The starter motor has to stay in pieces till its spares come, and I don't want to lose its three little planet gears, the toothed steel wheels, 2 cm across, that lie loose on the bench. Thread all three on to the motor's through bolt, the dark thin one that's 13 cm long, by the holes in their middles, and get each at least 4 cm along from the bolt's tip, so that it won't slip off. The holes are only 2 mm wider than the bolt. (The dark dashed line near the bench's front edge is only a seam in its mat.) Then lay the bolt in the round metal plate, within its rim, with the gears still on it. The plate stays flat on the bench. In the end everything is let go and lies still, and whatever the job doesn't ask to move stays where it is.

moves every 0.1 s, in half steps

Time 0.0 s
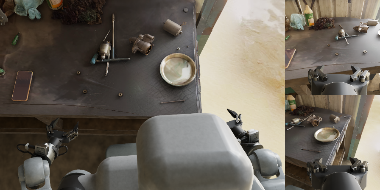C571 R586767325471561574594503535090e616699180 L422768313516559579598500481090e432724171

R485506508496488493494 L518506514496504501495
R471512515491476484494 L537512526491508502495
R453512529489462475487 L561514544490514504489
R441512537486452472490e633478644 L574520552487516506491e336458575
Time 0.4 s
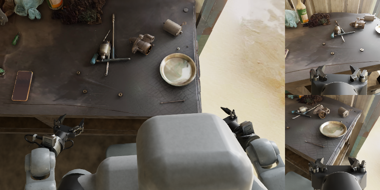C571 R580771328467571562586496551080e628699193 L429770320518564574597500476081e421725180

R435512542486448470485e638462680 L581520557487518506486e274404614
R437518538485446468490 L585532544480520507491e289398655
R434516538485446468485 L580534544481520506487
R436516539485448468489e564420741 L574530549484518506491
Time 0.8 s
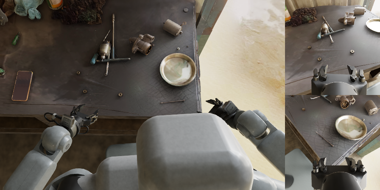C571 R568775335465585541562488578063e649690231 L446775331524573564593500464065e385711209

R434516538485446468484e530412737 L571528552484516506486e426464690
R435522532483444467489 L569524553484518509491e452462691
R433528528481448466485 L569524559484518509487e474462695
R451520541482444457490e375302782 L573528566482518510491e492456712
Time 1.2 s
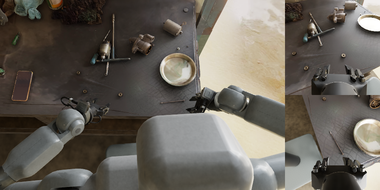C571 R553781338470594518531492595045e646672275 L460779339529579555590497456050e376707240

R460510563488440454485e328310754 L577534573478520514486e509434737
R456516553487440455489e299354713 L582538582478524517491e529424751
R451534544488448463487 L562550578482520519492e538432722
R454550533489458470492 L536562573486516521500e543442682
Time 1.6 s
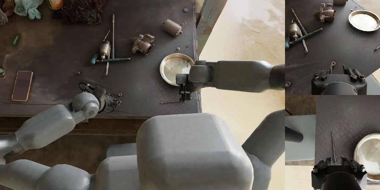C571 R545786346491600502495498600030e615648313 L475785348533585542585494447037e379703267

R474550513492476483495e383488573 L506556554493510517500e535454617
R488542505499490496500e427490539 L490536528500502508500
R506526497 L494520503
R507510499 L503506500
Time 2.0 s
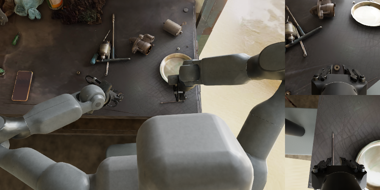C571 R542793347496600499487500599027e601647321 L474791353529587540584498445036e383698280

hold
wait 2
R499502496 L499504499
R499502493500502500500 L496506498
R499504487e474482504 L495508497
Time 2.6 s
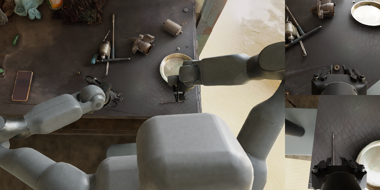C571 R542793347495600499488500599027e601646321 L474792353529587540583498445036e383698281

R501504486e466476504 L495506497e501470513
R506500492 L493504498e500462518
R503502497500500497486 L496504501
R500504500501502499486e474488504 L500508503
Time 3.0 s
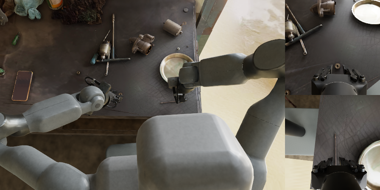C571 R542794345495600499489500599019e597643322 L473793352529587540584498445036e383694283

R500504500500500500491e470486505 L501510501
R503504500 L501510501e506480519
R503504500 L503510500e509474522
R501506499 L498506504
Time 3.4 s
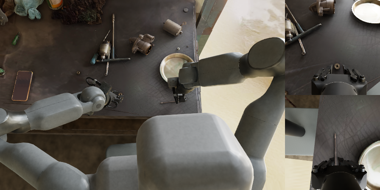C571 R542795345496600499488500599014e593642322 L474795353529587540584498445036e385691286

R499508499e477494504 L499508501
R500508500e473492506 L500506503
R504506502 L501506501e508482517
R503504503 L501506501e509478519
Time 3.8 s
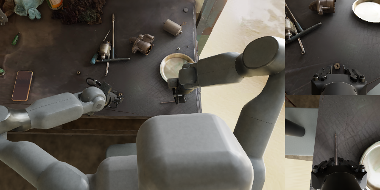C571 R542796345496600499488500599014e590641323 L474797353529587540584498445036e385690287

R499504501 L500504503
R500506500 L499504501
R500506500 L501504501
R500506500e487500504 L501504501e506486513
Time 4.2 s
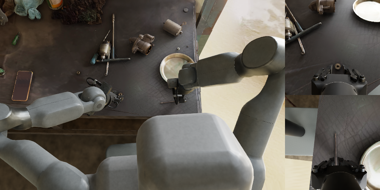C571 R542797345496600499488500599014e589642324 L474798353529587540584498445036e386689289

R500506500e486498505 L501506499e509482516
R500506500 L499506499
R500500500 L500500500
R500500500
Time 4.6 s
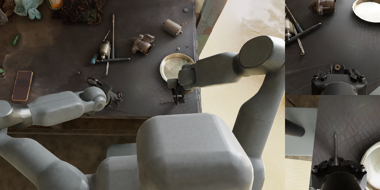C571 R542798345496600499488500599014e588642324 L475798354529587541584498445036e387687291

hold
hold
hold
R500502500
R500504500
R500506500
R500506500
R500500500
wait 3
R500504500 L500498500
R500506500
R500506500
R500506500
R500506500500500500486 L500498500500500500464
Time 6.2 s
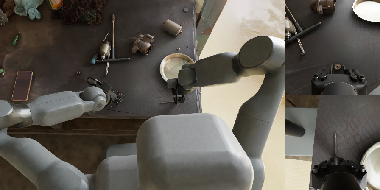C571 R542798345496600499488500599011e588642324 L474798354529587540584498445030e387686291

R500506500500500500486 L500498500500500500464
R500504500500500500493 L500498500500500500476
L500498500500500500482
L500498500500500500481
L500500500500500500481
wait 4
R496474501502506511497 L500476500
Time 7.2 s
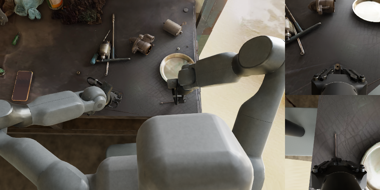C571 R541798345494600499489500599004e590642323 L474797353529587540584498445019e387686290

R491446502503512521497 L500452500
R468438510505520536497 L505422503495498486490
R440444514506524546497 L509408498490496474490
R420466516504528550497 L504416502489494467490
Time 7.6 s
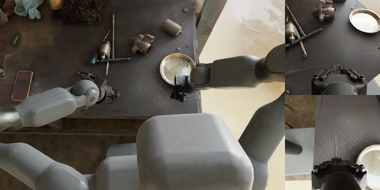C571 R533787347469595505503495600004e604641316 L475782352539585535583483447019e382681283

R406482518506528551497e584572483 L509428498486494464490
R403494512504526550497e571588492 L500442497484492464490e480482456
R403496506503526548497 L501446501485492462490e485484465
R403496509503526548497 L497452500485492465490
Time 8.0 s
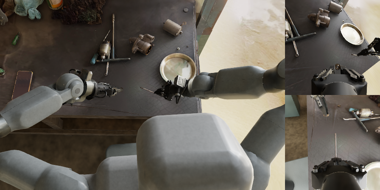C571 R513783352439577519523494597004e616656316 L477770350561575527577455454019e378678274

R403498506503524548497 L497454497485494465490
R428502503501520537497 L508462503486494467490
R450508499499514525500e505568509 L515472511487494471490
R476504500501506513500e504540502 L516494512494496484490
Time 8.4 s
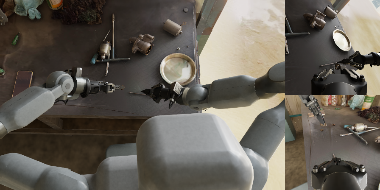C571 R499782353425560528535500594000e617670318 L480763350575562523566435462019e377679271

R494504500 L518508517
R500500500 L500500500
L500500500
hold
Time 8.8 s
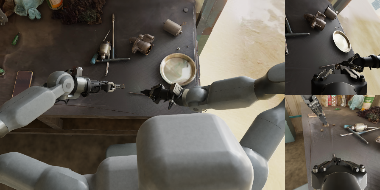C571 R499782353425560529535500594000e617672318 L480764351575561523565434463019e377679272

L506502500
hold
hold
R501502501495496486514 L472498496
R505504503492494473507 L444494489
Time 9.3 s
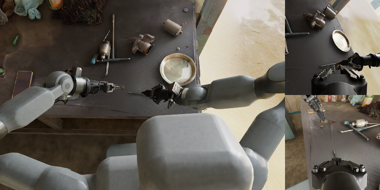C571 R500784353430566526535500594005e615669319 L478763350576561523565434462019e376679270

R500494508491488460508 L406492485
R500496508488484451500 L389490479
R495488515491484449508 L404494486
R496492517490484447507 L434496492
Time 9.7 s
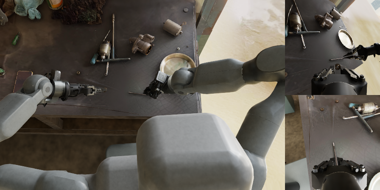C571 R502786354456589513527500596012e600656325 L459762346576561523565434463019e373679257

R494496511490484450510 L469496496
R495498515491484451507 L487500501
R498506510490486456509
R495510512492488459506
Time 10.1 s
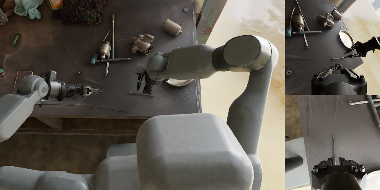C571 R503788355488599502518500598023e577648329 L456761346575561523565434463019e373679255

R494520508496492474500e391488504
R491530502499496490500e428498503 Le501484507
R504522502 Le501484507
R501508501
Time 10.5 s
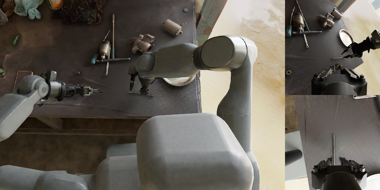C571 R502792356496600500515500599025e564648330 L456761346575561523565434463019e373677256

hold
hold
hold
hold
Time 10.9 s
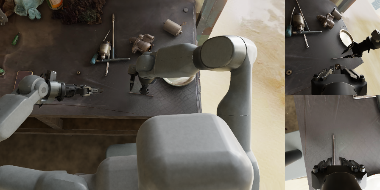C571 R502792356496600500515500599025e564648330 L456762346575562523565434463019e373677256

hold
hold
hold
R502504496
R505508493
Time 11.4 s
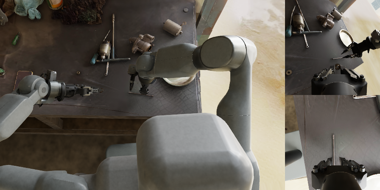C571 R502792356496600501515500599025e564648330 L456762346575561523565434463019e373677256

R505510490499498501500
R505510490
R504510496500500500488e492500500
R503512497500500500488e487502501
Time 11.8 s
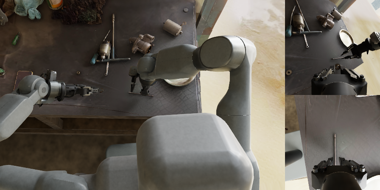C571 R503794355495600500515501599019e563648330 L456762346575561523565434463019e373677256

R501512499500498497491
R501510499
R501512499
R503510500
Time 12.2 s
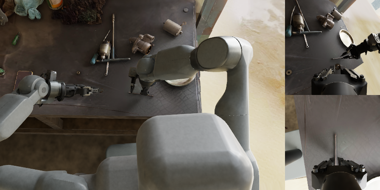C571 R503796355496600500514501599013e562649331 L456762346575561523565434463019e373677256

R500510500
R500508500
R500508500
R501506501
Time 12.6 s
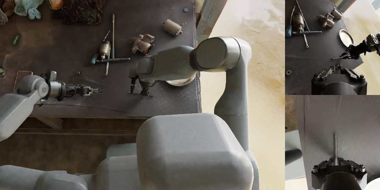C571 R503797354496600500514501599013e561650331 L456762346575561523565434463019e373677256

R501506501
R501506501
R500506500
R500500500
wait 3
R500504500
R500506500
R500506500
R500506500
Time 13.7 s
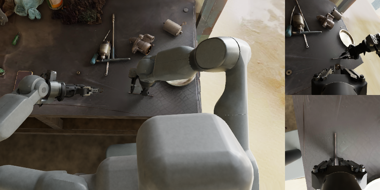C571 R503798355496600500514500599013e561651331 L456762346575561523565434463019e373677256

R500506497500500500487
R500506497500500500487
R501504499500500500494
hold
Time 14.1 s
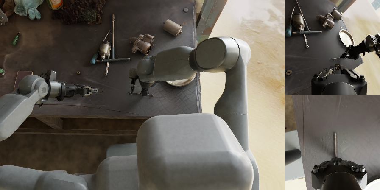C571 R503798355496600500514500599003e563650331 L456762346575561523565434463019e373677257

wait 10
R500474497501502510498 L513500502
R499446499503504519498 L522500504
R500436506510510532498 L538500503
R494444505512512543498 L548502505
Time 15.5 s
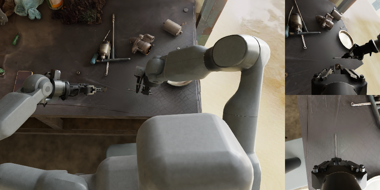C571 R501789355479598506517498598003e575646329 L461762347575561524566434463019e373677260

R500466494510514547497 L552500504
R502480496510514547497 L551500503
R502492490507514547497e626558478 L551500506
R502496490507516547497e617572475 L551500506e512484540
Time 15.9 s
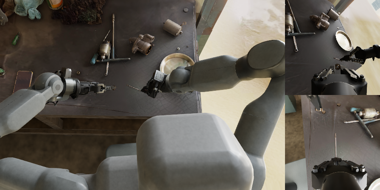C571 R499784355447583517526497597003e598653325 L472762349575561524565434463019e375676266

R500496492509516549497 L548502505e515484540
R502498490507514547497 L542506505
R506504492505512536497 L534510507
R507508493503510524497 L528514507
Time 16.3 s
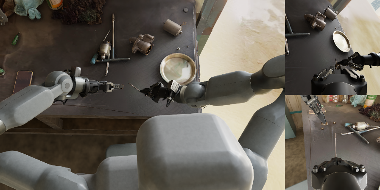C571 R498782354427563527534500594003e612666321 L480763351576561523565434463019e378674274

R504504496501504513497 L516512509
R506504500 L512508508
R503498503 L505504506e506490513
Le504490507
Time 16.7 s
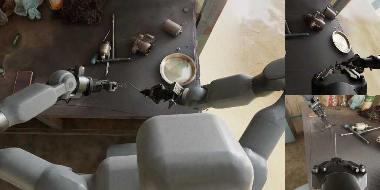C571 R499782353425560527535501594003e614668320 L482764352576561523565434463019e379674277

hold
hold
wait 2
L513508515
L528516531
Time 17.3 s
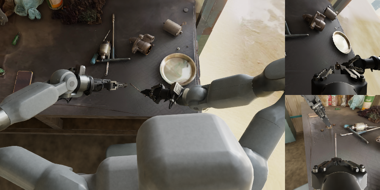C571 R499782353425560528535501594003e614668320 L484765354576561523565434463019e380673280

L525514528
L516510521
L507506510
L504502502
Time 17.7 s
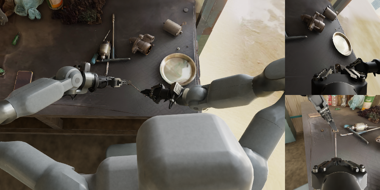C571 R499782353425560528535501594003e614668320 L487767357575561523565434463019e383674285

L501502501
Le505490509
Le505490509
hold
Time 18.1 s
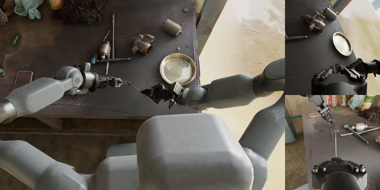C571 R499782353425560528535501594003e614668320 L487767358575561523565434463019e384673286

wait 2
L501500499
L503500497
L503500497
L503502497
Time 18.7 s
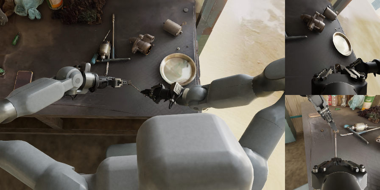C571 R499782353425560528535501594003e614668320 L487767357575561523565434463019e384673286

L504502499
L504502499
L503504497
L503504497e505490506
L503504497e507488507
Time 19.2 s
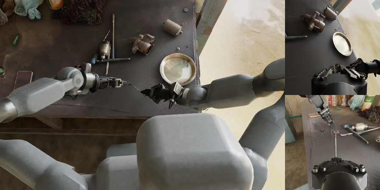C571 R499782353425560528535501594003e614668320 L487768358575561524565434463019e384672287

L503502497
L504504496
L506506495
L500500500
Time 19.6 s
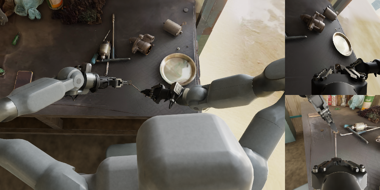C571 R499782353425560528535501594003e615668320 L488768358575561524565434463019e385671287

hold
hold
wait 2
L504504499
L507506496
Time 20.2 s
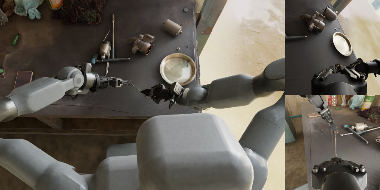C571 R499782353425560528535501594003e615668320 L488768358575561524565434463019e385671288

L500500500
L500500500
hold
hold
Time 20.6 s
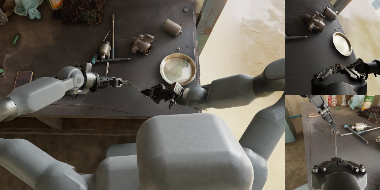C571 R499782353425560528535501594003e615668320 L488768358575561523565434463019e385671288

hold
L497496503
L494492503
L494492500
L496494496
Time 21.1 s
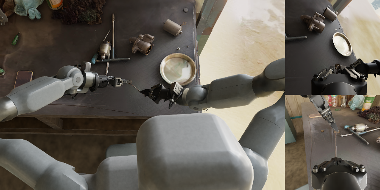C571 R499782353424559528535501594003e614668320 L487767358575561523565434463019e385671287

R504504502 L497498494
R504504502 L499502496
R504504502
R504504502
R503504500
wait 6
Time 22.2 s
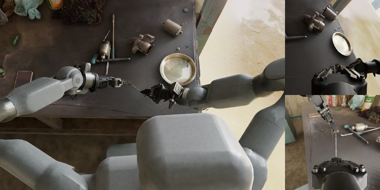C571 R499782353425560528535501594003e614668320 L487767357575561523565434463019e385671287

L500502500
L503502500
hold
L503502500
hold
L504502499
L506504500
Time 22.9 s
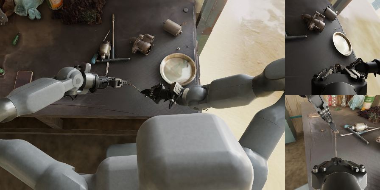C571 R499782353425560528535501594003e614668320 L487768357575561523565434463019e385671287

L507506499
L504502499
hold
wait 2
L509508498
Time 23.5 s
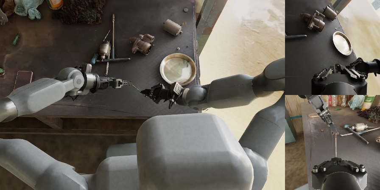C571 R499782353425560528535501594003e614668320 L488768357575561524565434463019e385672288

L517516495
L526528490
L528532489
L530534489
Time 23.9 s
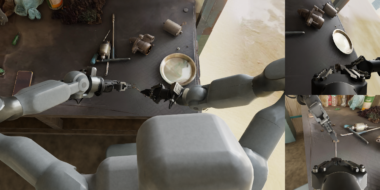C571 R499782353425560528535501594003e614668320 L492774355575562523565434463019e387674291

L530534489
L525526491e508524512
L517518495e503522506
L508506500501500499514
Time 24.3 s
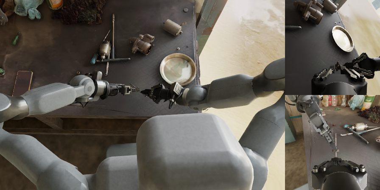C571 R499782353425560528535501594003e614668320 L497779353575562523565434463020e389678293

L504502502501500499511
L503498503500500500509
hold
L501498504
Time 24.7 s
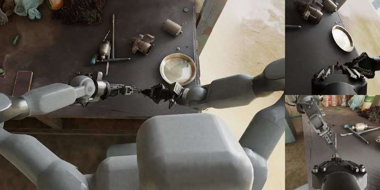C571 R499782353425560528535501594003e614668320 L497780353575562523565434463029e389678293

L501496504
hold
L485492484
L469486466
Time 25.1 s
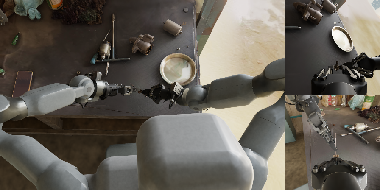C571 R499782353425560528535501594003e614668320 L495778352575561524565434463029e387677291

L433484474506502516500
L411480488515504532500
L392486511519506539500e465476432
L379502515518506541500e471490438
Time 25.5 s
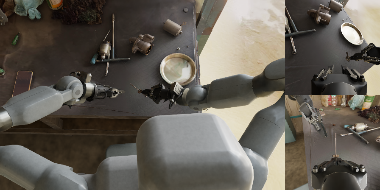C571 R499782353425560528535501594003e614668320 L475776351560575528577456454029e380672279

L371516522518504535500
L370526514515504532500
L362536508512502532505
L364532510512502532505
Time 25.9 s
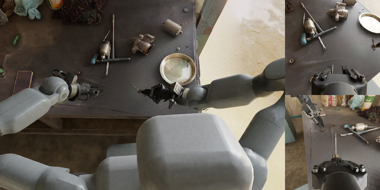C571 R499782353425560528535501594003e614668320 L448781354541584536583482447032e376672269

L368538511513502529505
L373540512513504529500e486520461
L423542507506500516500e495520488
L480540505
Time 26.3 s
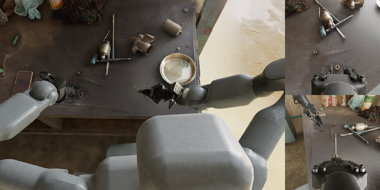C571 R499782353425560528535501594003e614668320 L429789357529586541584498445035e374674263

L500524503
L497512497
L497504497
L499504499
L499504499
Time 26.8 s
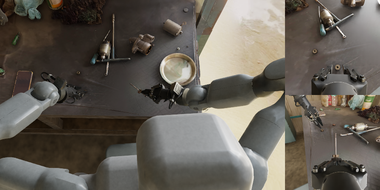C571 R499782353425560528535501594003e614668320 L429791357529586541584498445035e375674266

hold
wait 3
L503514503
L505526506
L503528503
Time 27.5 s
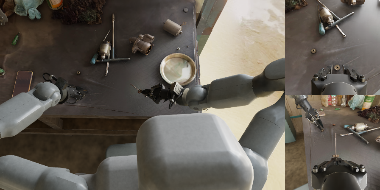C571 R499782353425560528535501594003e614668320 L429794358529586541584498445035e376675268

L500526503
L499518501
L499510499
hold
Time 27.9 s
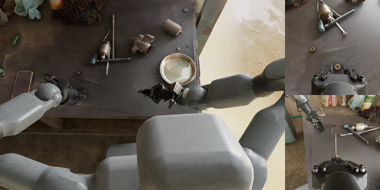C571 R499782353425560528535501594003e614668320 L429797358529587541584498445035e376676270

hold
L501500501499500501464
L501500501499500501464
L500498500501500501477
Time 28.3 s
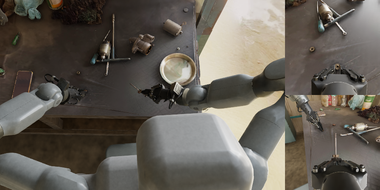C571 R499782353425560528535501594003e614668320 L429798358528587541584498445019e377676271

L499498501500500500482
L500498500500500500482
L499498501500500500482
L506466500
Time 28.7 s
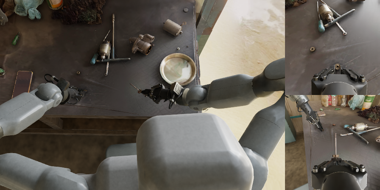C571 R499782353425560528535501594003e614668320 L429797357528587540584498445019e376675270

L510432499500500497490
L551410497494498481490
L591408491486496467490
L617420489485494460490
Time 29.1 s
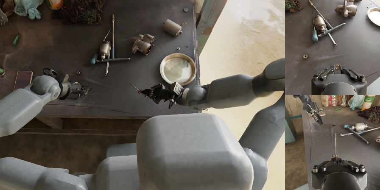C571 R499782353425560528535501594003e614668320 L442780356542584535583480449019e375673266

L623436484484494455490
L629446478481496455490
L626446481481494455490
L625450484482494457490
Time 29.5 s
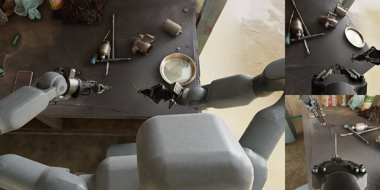C571 R499782353425560528535501594003e614668320 L468768352566570527574447458019e376673270

L622458487482496459490
L585486499490500477490e514520539
L545510511497500494490e514518533
L515512511
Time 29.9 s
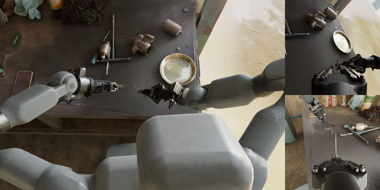C571 R499782353425560528535501594003e614668320 L483766352575562524566435463019e379676277

L505502503
hold
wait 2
L509500516
L520500531
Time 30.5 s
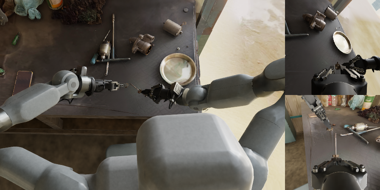C571 R499782353425560528535501594003e614668320 L484766354575561524566434463019e380676279

L518498529
L509500519
L505504509
L504504502
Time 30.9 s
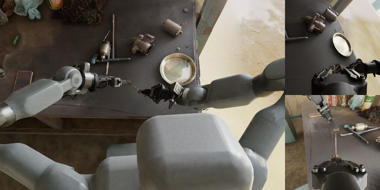C571 R499782353425560528535501594004e614668320 L486766358575561524566434463019e382676283

L504504499e507488510
L504504499e508486512
L503504497
L501504499
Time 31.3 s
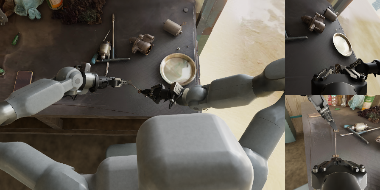C571 R499782353425560528535501594004e614668320 L487767358575561525566435463019e383675284

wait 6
L500500497
L500502497
hold
L502502496
hold
hold
hold
hold
hold
L497502500
hold
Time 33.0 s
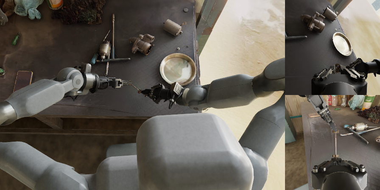C571 R499782353425560528535501594004e614668320 L487767357575561524566434463019e383674285

L500502500
hold
L503502500
Le505490509
L503502500e507488510
L504502499
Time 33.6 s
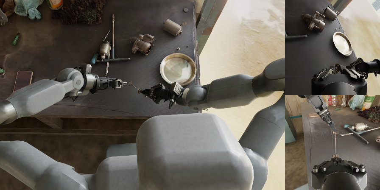C571 R499782353425560528535501594004e614668320 L487768357575561524566435463019e384673286

L504504499
L504502499
L504502499
hold
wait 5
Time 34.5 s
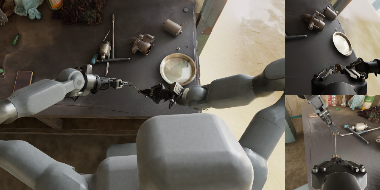C571 R499782353425560528535501594004e614668320 L488769357575561524566434463019e384674286

hold
L506508497
L512516495
L520526490
L526532490
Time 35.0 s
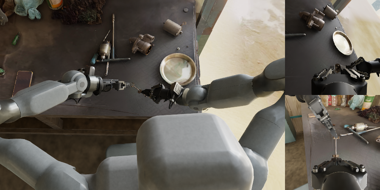C571 R499782353425560528535501594003e614668320 L491772356575561525566435463019e385675288

L529536487
L526534487
L519526491
L514518495
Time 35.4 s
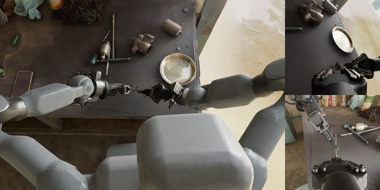C571 R499782353425560528535501594003e614668320 L496778354575561524566434463019e388678292

L507508499500500500514
L501502501500500500512e497510497
L500500503500500500509e496508496
L497498503
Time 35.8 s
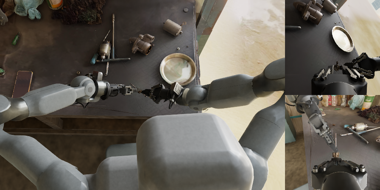C571 R499782353425560528535501594003e614668320 L497779353575561524566434463029e388679292

L497498503
L497498503
hold
L484492488
L470488470
L445484472505502512500
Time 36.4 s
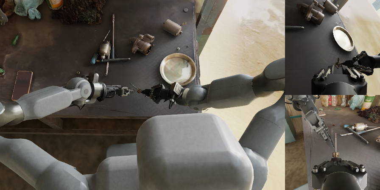C571 R499782353425560528535501594003e614668320 L491778351574563525567436462029e385678287

L427480479510504523500
L412480512515506532500e472478445
L402492532516508539500e482484462
L398500554515504532500
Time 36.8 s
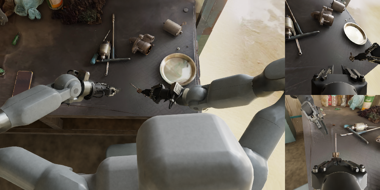C571 R499782353425560528535501594003e614668320 L472776354558576529578458453029e380674278

L396510558512502522500
L388524558509500522500
L385526558509500522500
L388522558509502522500
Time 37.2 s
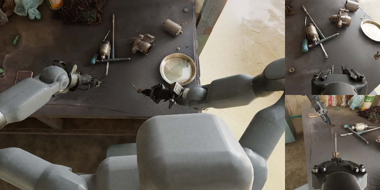C571 R499782353425560528535501594003e614668320 L450780365546582534582475449029e379672277

L387524556509502522500
L388524558509502522505
L387524556509502522505
L394528555509502519505
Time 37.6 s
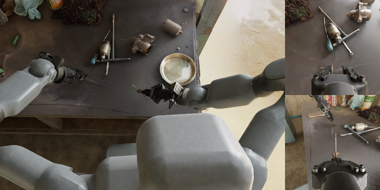C571 R499782353425560528535501594003e614668320 L428784377534586539584491446034e381671280

L399536553508502517500
L442540531502500511500
L482538513e508524517
L504524502e503520506
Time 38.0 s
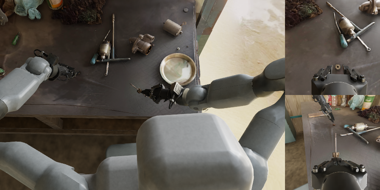C571 R499782353425560528535501594003e614668320 L418791383529587541584498445035e383674284

L503508500
hold
hold
hold
L503514503
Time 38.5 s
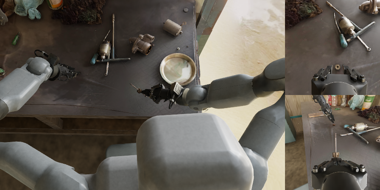C571 R499782353425560528535501594003e614668320 L418791383529587541584498445035e383675285

L505528506
L507530505
L504526502
L501516501
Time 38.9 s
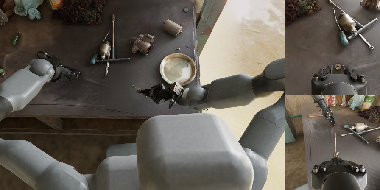C571 R499782353425560528535501594003e614668320 L419797384528587540584498445035e384677287

L503510500
L503502503
hold
L504498502500500500464
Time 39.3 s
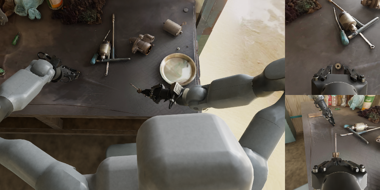C571 R499782353425560528535501594003e614668320 L418798384528587541584498445029e385678288

L504500502500502500464
L504500502500502500477
L501500501500500500482
L500500500500500500482
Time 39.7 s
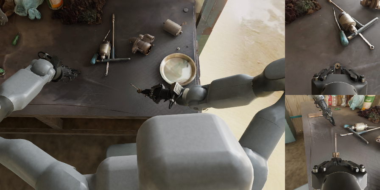C571 R499782353425560528535501594003e614668320 L419797384528587540584498445019e385677287

L500500500500500500482
L503470497
L504440496
L536420484498498489490
L570420464493498477490
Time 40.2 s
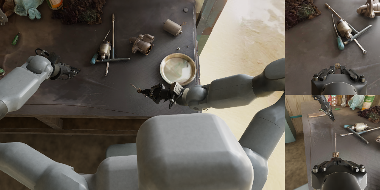C571 R499782353425560528535501594003e614668320 L423786381532586539584493446019e382674283

L595436450489498472490
L602452446489496470490
L608460441488496468490
L605462440486496470490
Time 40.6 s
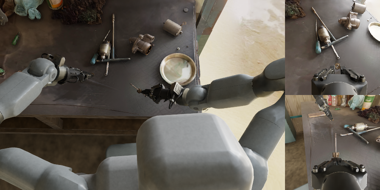C571 R499782353425560528535501594003e614668320 L444776370549581532582469451019e379673277

L606460442488498468490
L605460440488496468490
L604464439486496470490
L607462439486498470490
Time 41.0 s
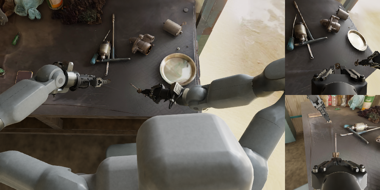C571 R499782353425560528535501594003e614668320 L465768358566570527574447458019e378674274

L603468447489498472490
L600474453490496474490
L569494478494498484490
L541510501
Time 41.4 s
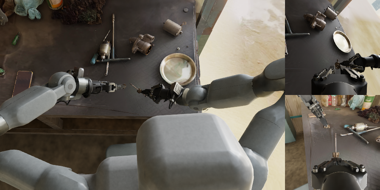C571 R499782353425560528535501594003e614668320 L482765352575561524566435463019e378676275

L515508511
L504504504
hold
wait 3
L509500513
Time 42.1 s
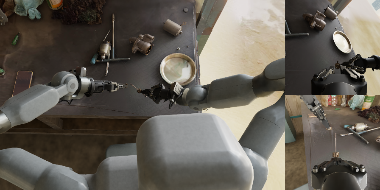C571 R499782353425560528535501594003e614668320 L483766353575561524566434463019e379676278

L518500526
L516500523
L508500517
L504502507
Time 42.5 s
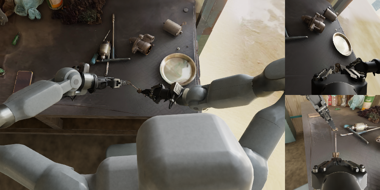C571 R499782353425560528535501594003e614668320 L486766357575561525566435463019e382676282

L504504502
L504506499e507488510
L504506499e508486512
L501504499
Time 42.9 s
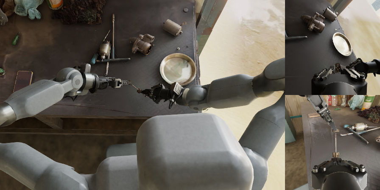C571 R499782353425560528535501594003e614668320 L487767357575561525566435463019e383675284

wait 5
L501500499
L501502499
hold
L501504499
L503504497
L503504497
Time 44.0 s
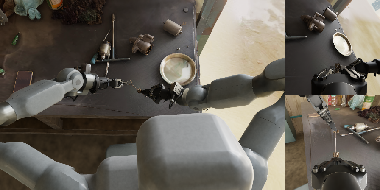C571 R499782353425560528535501594003e614668320 L487767357575561525566435463019e383675284

L501504499e505490509
L503504497e507488510
L503504497
L504506496
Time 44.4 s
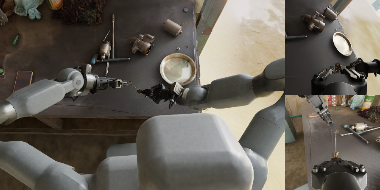C571 R499782353425560528535501594003e614668320 L488768357575561525566435463019e383674285

L504506496
L500500500
hold
hold
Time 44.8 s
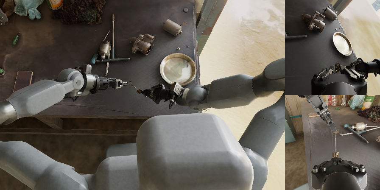C571 R499783353425560528535501594003e614668320 L488768357575561525566435463019e383674285

hold
hold
hold
hold
hold
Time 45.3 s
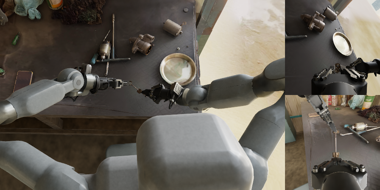C571 R499782353425560528535501594003e614668320 L488768357575561525566435463019e384673285

L499498501
L494494503
L496494501
L496496498
hold
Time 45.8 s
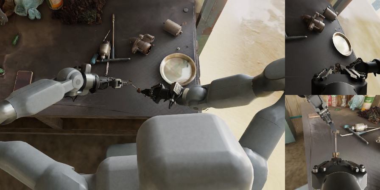C571 R499782353425560528535501594003e614668320 L487767357575561524566435463019e383673285

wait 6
L500502500
L503502500
hold
L503504500
L504504499
L504504499
L504504499
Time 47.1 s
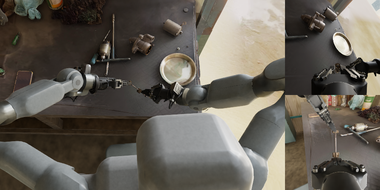C571 R499782353425560528535501594003e614668320 L487768357575561525566435463019e383673285

L506506497
L506504497
L504502499
hold
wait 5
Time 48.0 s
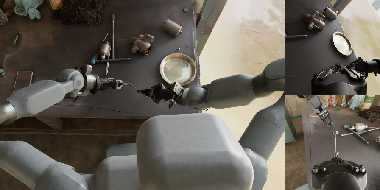C571 R499782353425560528535501594003e614668320 L488768356575561525566435463019e384674286

L507508499
L513516496
L519526491
L523530490
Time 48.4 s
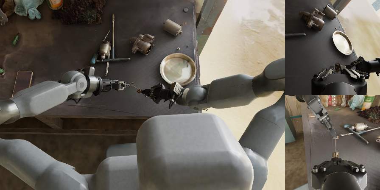C571 R499782353425560528535501594003e614668320 L491772356575561525566435463019e385675288

L525532489
L525532489
L519526491
L513518494
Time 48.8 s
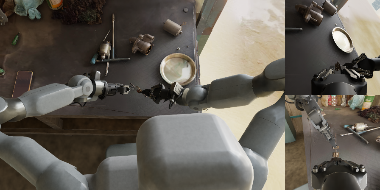C571 R499782353425560528535501594003e614668320 L495778354575561525566434463019e387678291

L506510497500500500514e500514500
L503504500500500500512e496510496
L499498501500500500509
L497498503
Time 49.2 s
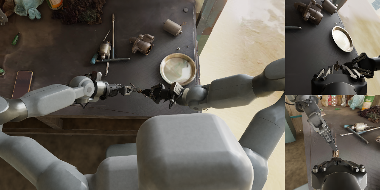C571 R499782353425560528535501594003e614668320 L496779353575561524566434463029e387679291

L497498503
L497498503
hold
L484494488
L472488472
L446478455
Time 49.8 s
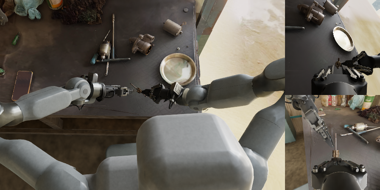C571 R499782353425560528535501594003e615668320 L491777350575562525566435462029e383679285

L428466447
R527490518496500490497 L407456457e447496381
R556480538494500481497 L401450462e456502373
R590470573493504471497 L420458477
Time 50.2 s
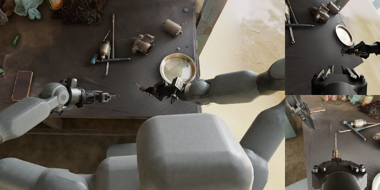C571 R506781356431568523534502594003e615662318 L472769342575562524566435463029e374677264

R614472588489504464497 L445468487
R621480598488502457497e492434483 L476484492
R622492600488502451497e467446503 L495496497
R614496597487502453497 L503500497
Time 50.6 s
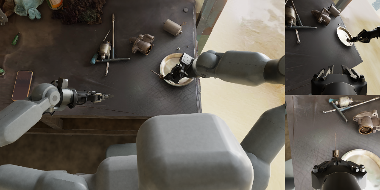C571 R530781372456589514535503594003e612650316 L467766341575561525566435463029e373677257

R614502594484500450497 L503500497
R609514588486500451497
R599524583488500454497
R559538544493500471497 Le503486506
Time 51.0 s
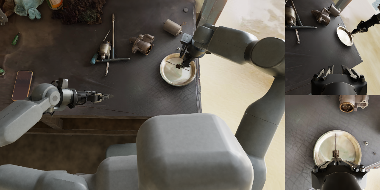C571 R549784388486599504536501593003e596647324 L467766340575561525566435463029e373677257

R517542519499500490497 Le501484507
R504528499
R507510502e487498504
R504500504e487492501
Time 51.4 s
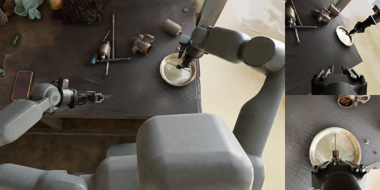C571 R550789388488599503536502593003e592650326 L467766340575562524566435463029e373676258

R507498505
R504498504
R504498504
R503500503
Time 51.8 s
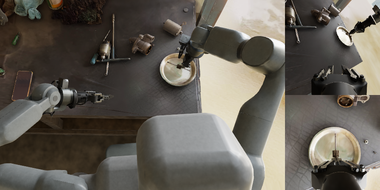C571 R551789389488599503536501593003e591649326 L467766340575561524566435463029e373676258

hold
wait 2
R502514496
R500526492
R498534489
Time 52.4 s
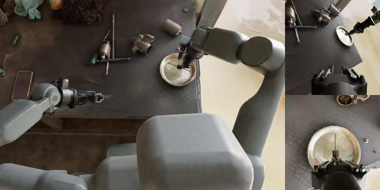C571 R551792388489599504536500593003e591650327 L467766340575561524566435463029e373675258

R498534491
R499524496e484508509
R497516497e481502506
R500508500
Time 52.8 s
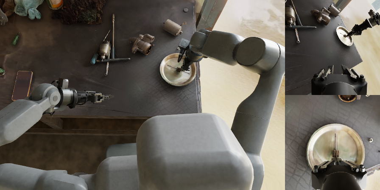C571 R551796388488599503536501593003e589652328 L467766340575561524566435463029e373675258

hold
R499502499500500500517
R499502499500500500517
R500502497500500500514
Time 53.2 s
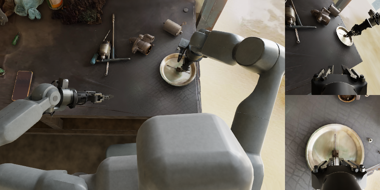C571 R551796388489599504536501593017e589652328 L467766340575561524566435463029e373675258

R500502497500500500505
hold
hold
hold
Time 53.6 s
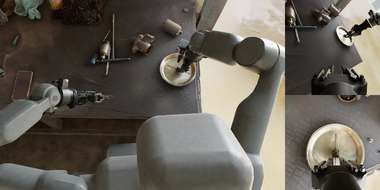C571 R551796388489599504536501593020e589652328 L467766340575561524566435463029e373675258

R499484499
R500466500
R501422501
R503390503
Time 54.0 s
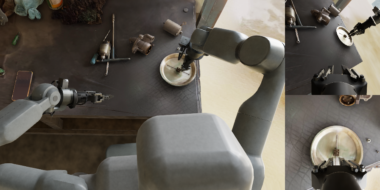C571 R551787386489599503536502593020e589646326 L467766340575561524566435463029e373675258

R501396510
R502420509
R506462500e489468485
R504486502e488484495
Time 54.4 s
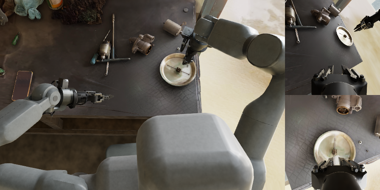C571 R551774388488599504537501593020e590637321 L467766340575561524566435463029e373675258

hold
hold
hold
hold
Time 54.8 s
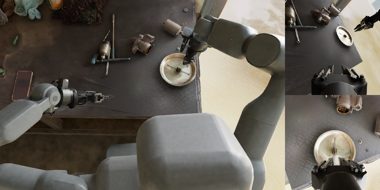C571 R551774388489599504536501593020e589637321 L467766340575561524566435463029e373675258

hold
hold
hold
hold
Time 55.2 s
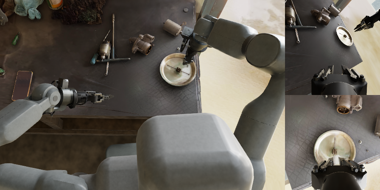C571 R551774388489599504536501593020e589637321 L467766340575561524566435463029e373675258

hold
hold
hold
hold
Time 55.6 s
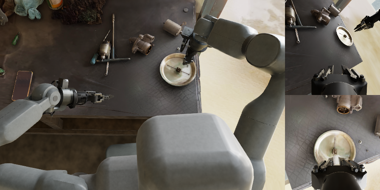C571 R551774388489599504536501593020e589637321 L467766340575561524566435463029e373675258

done
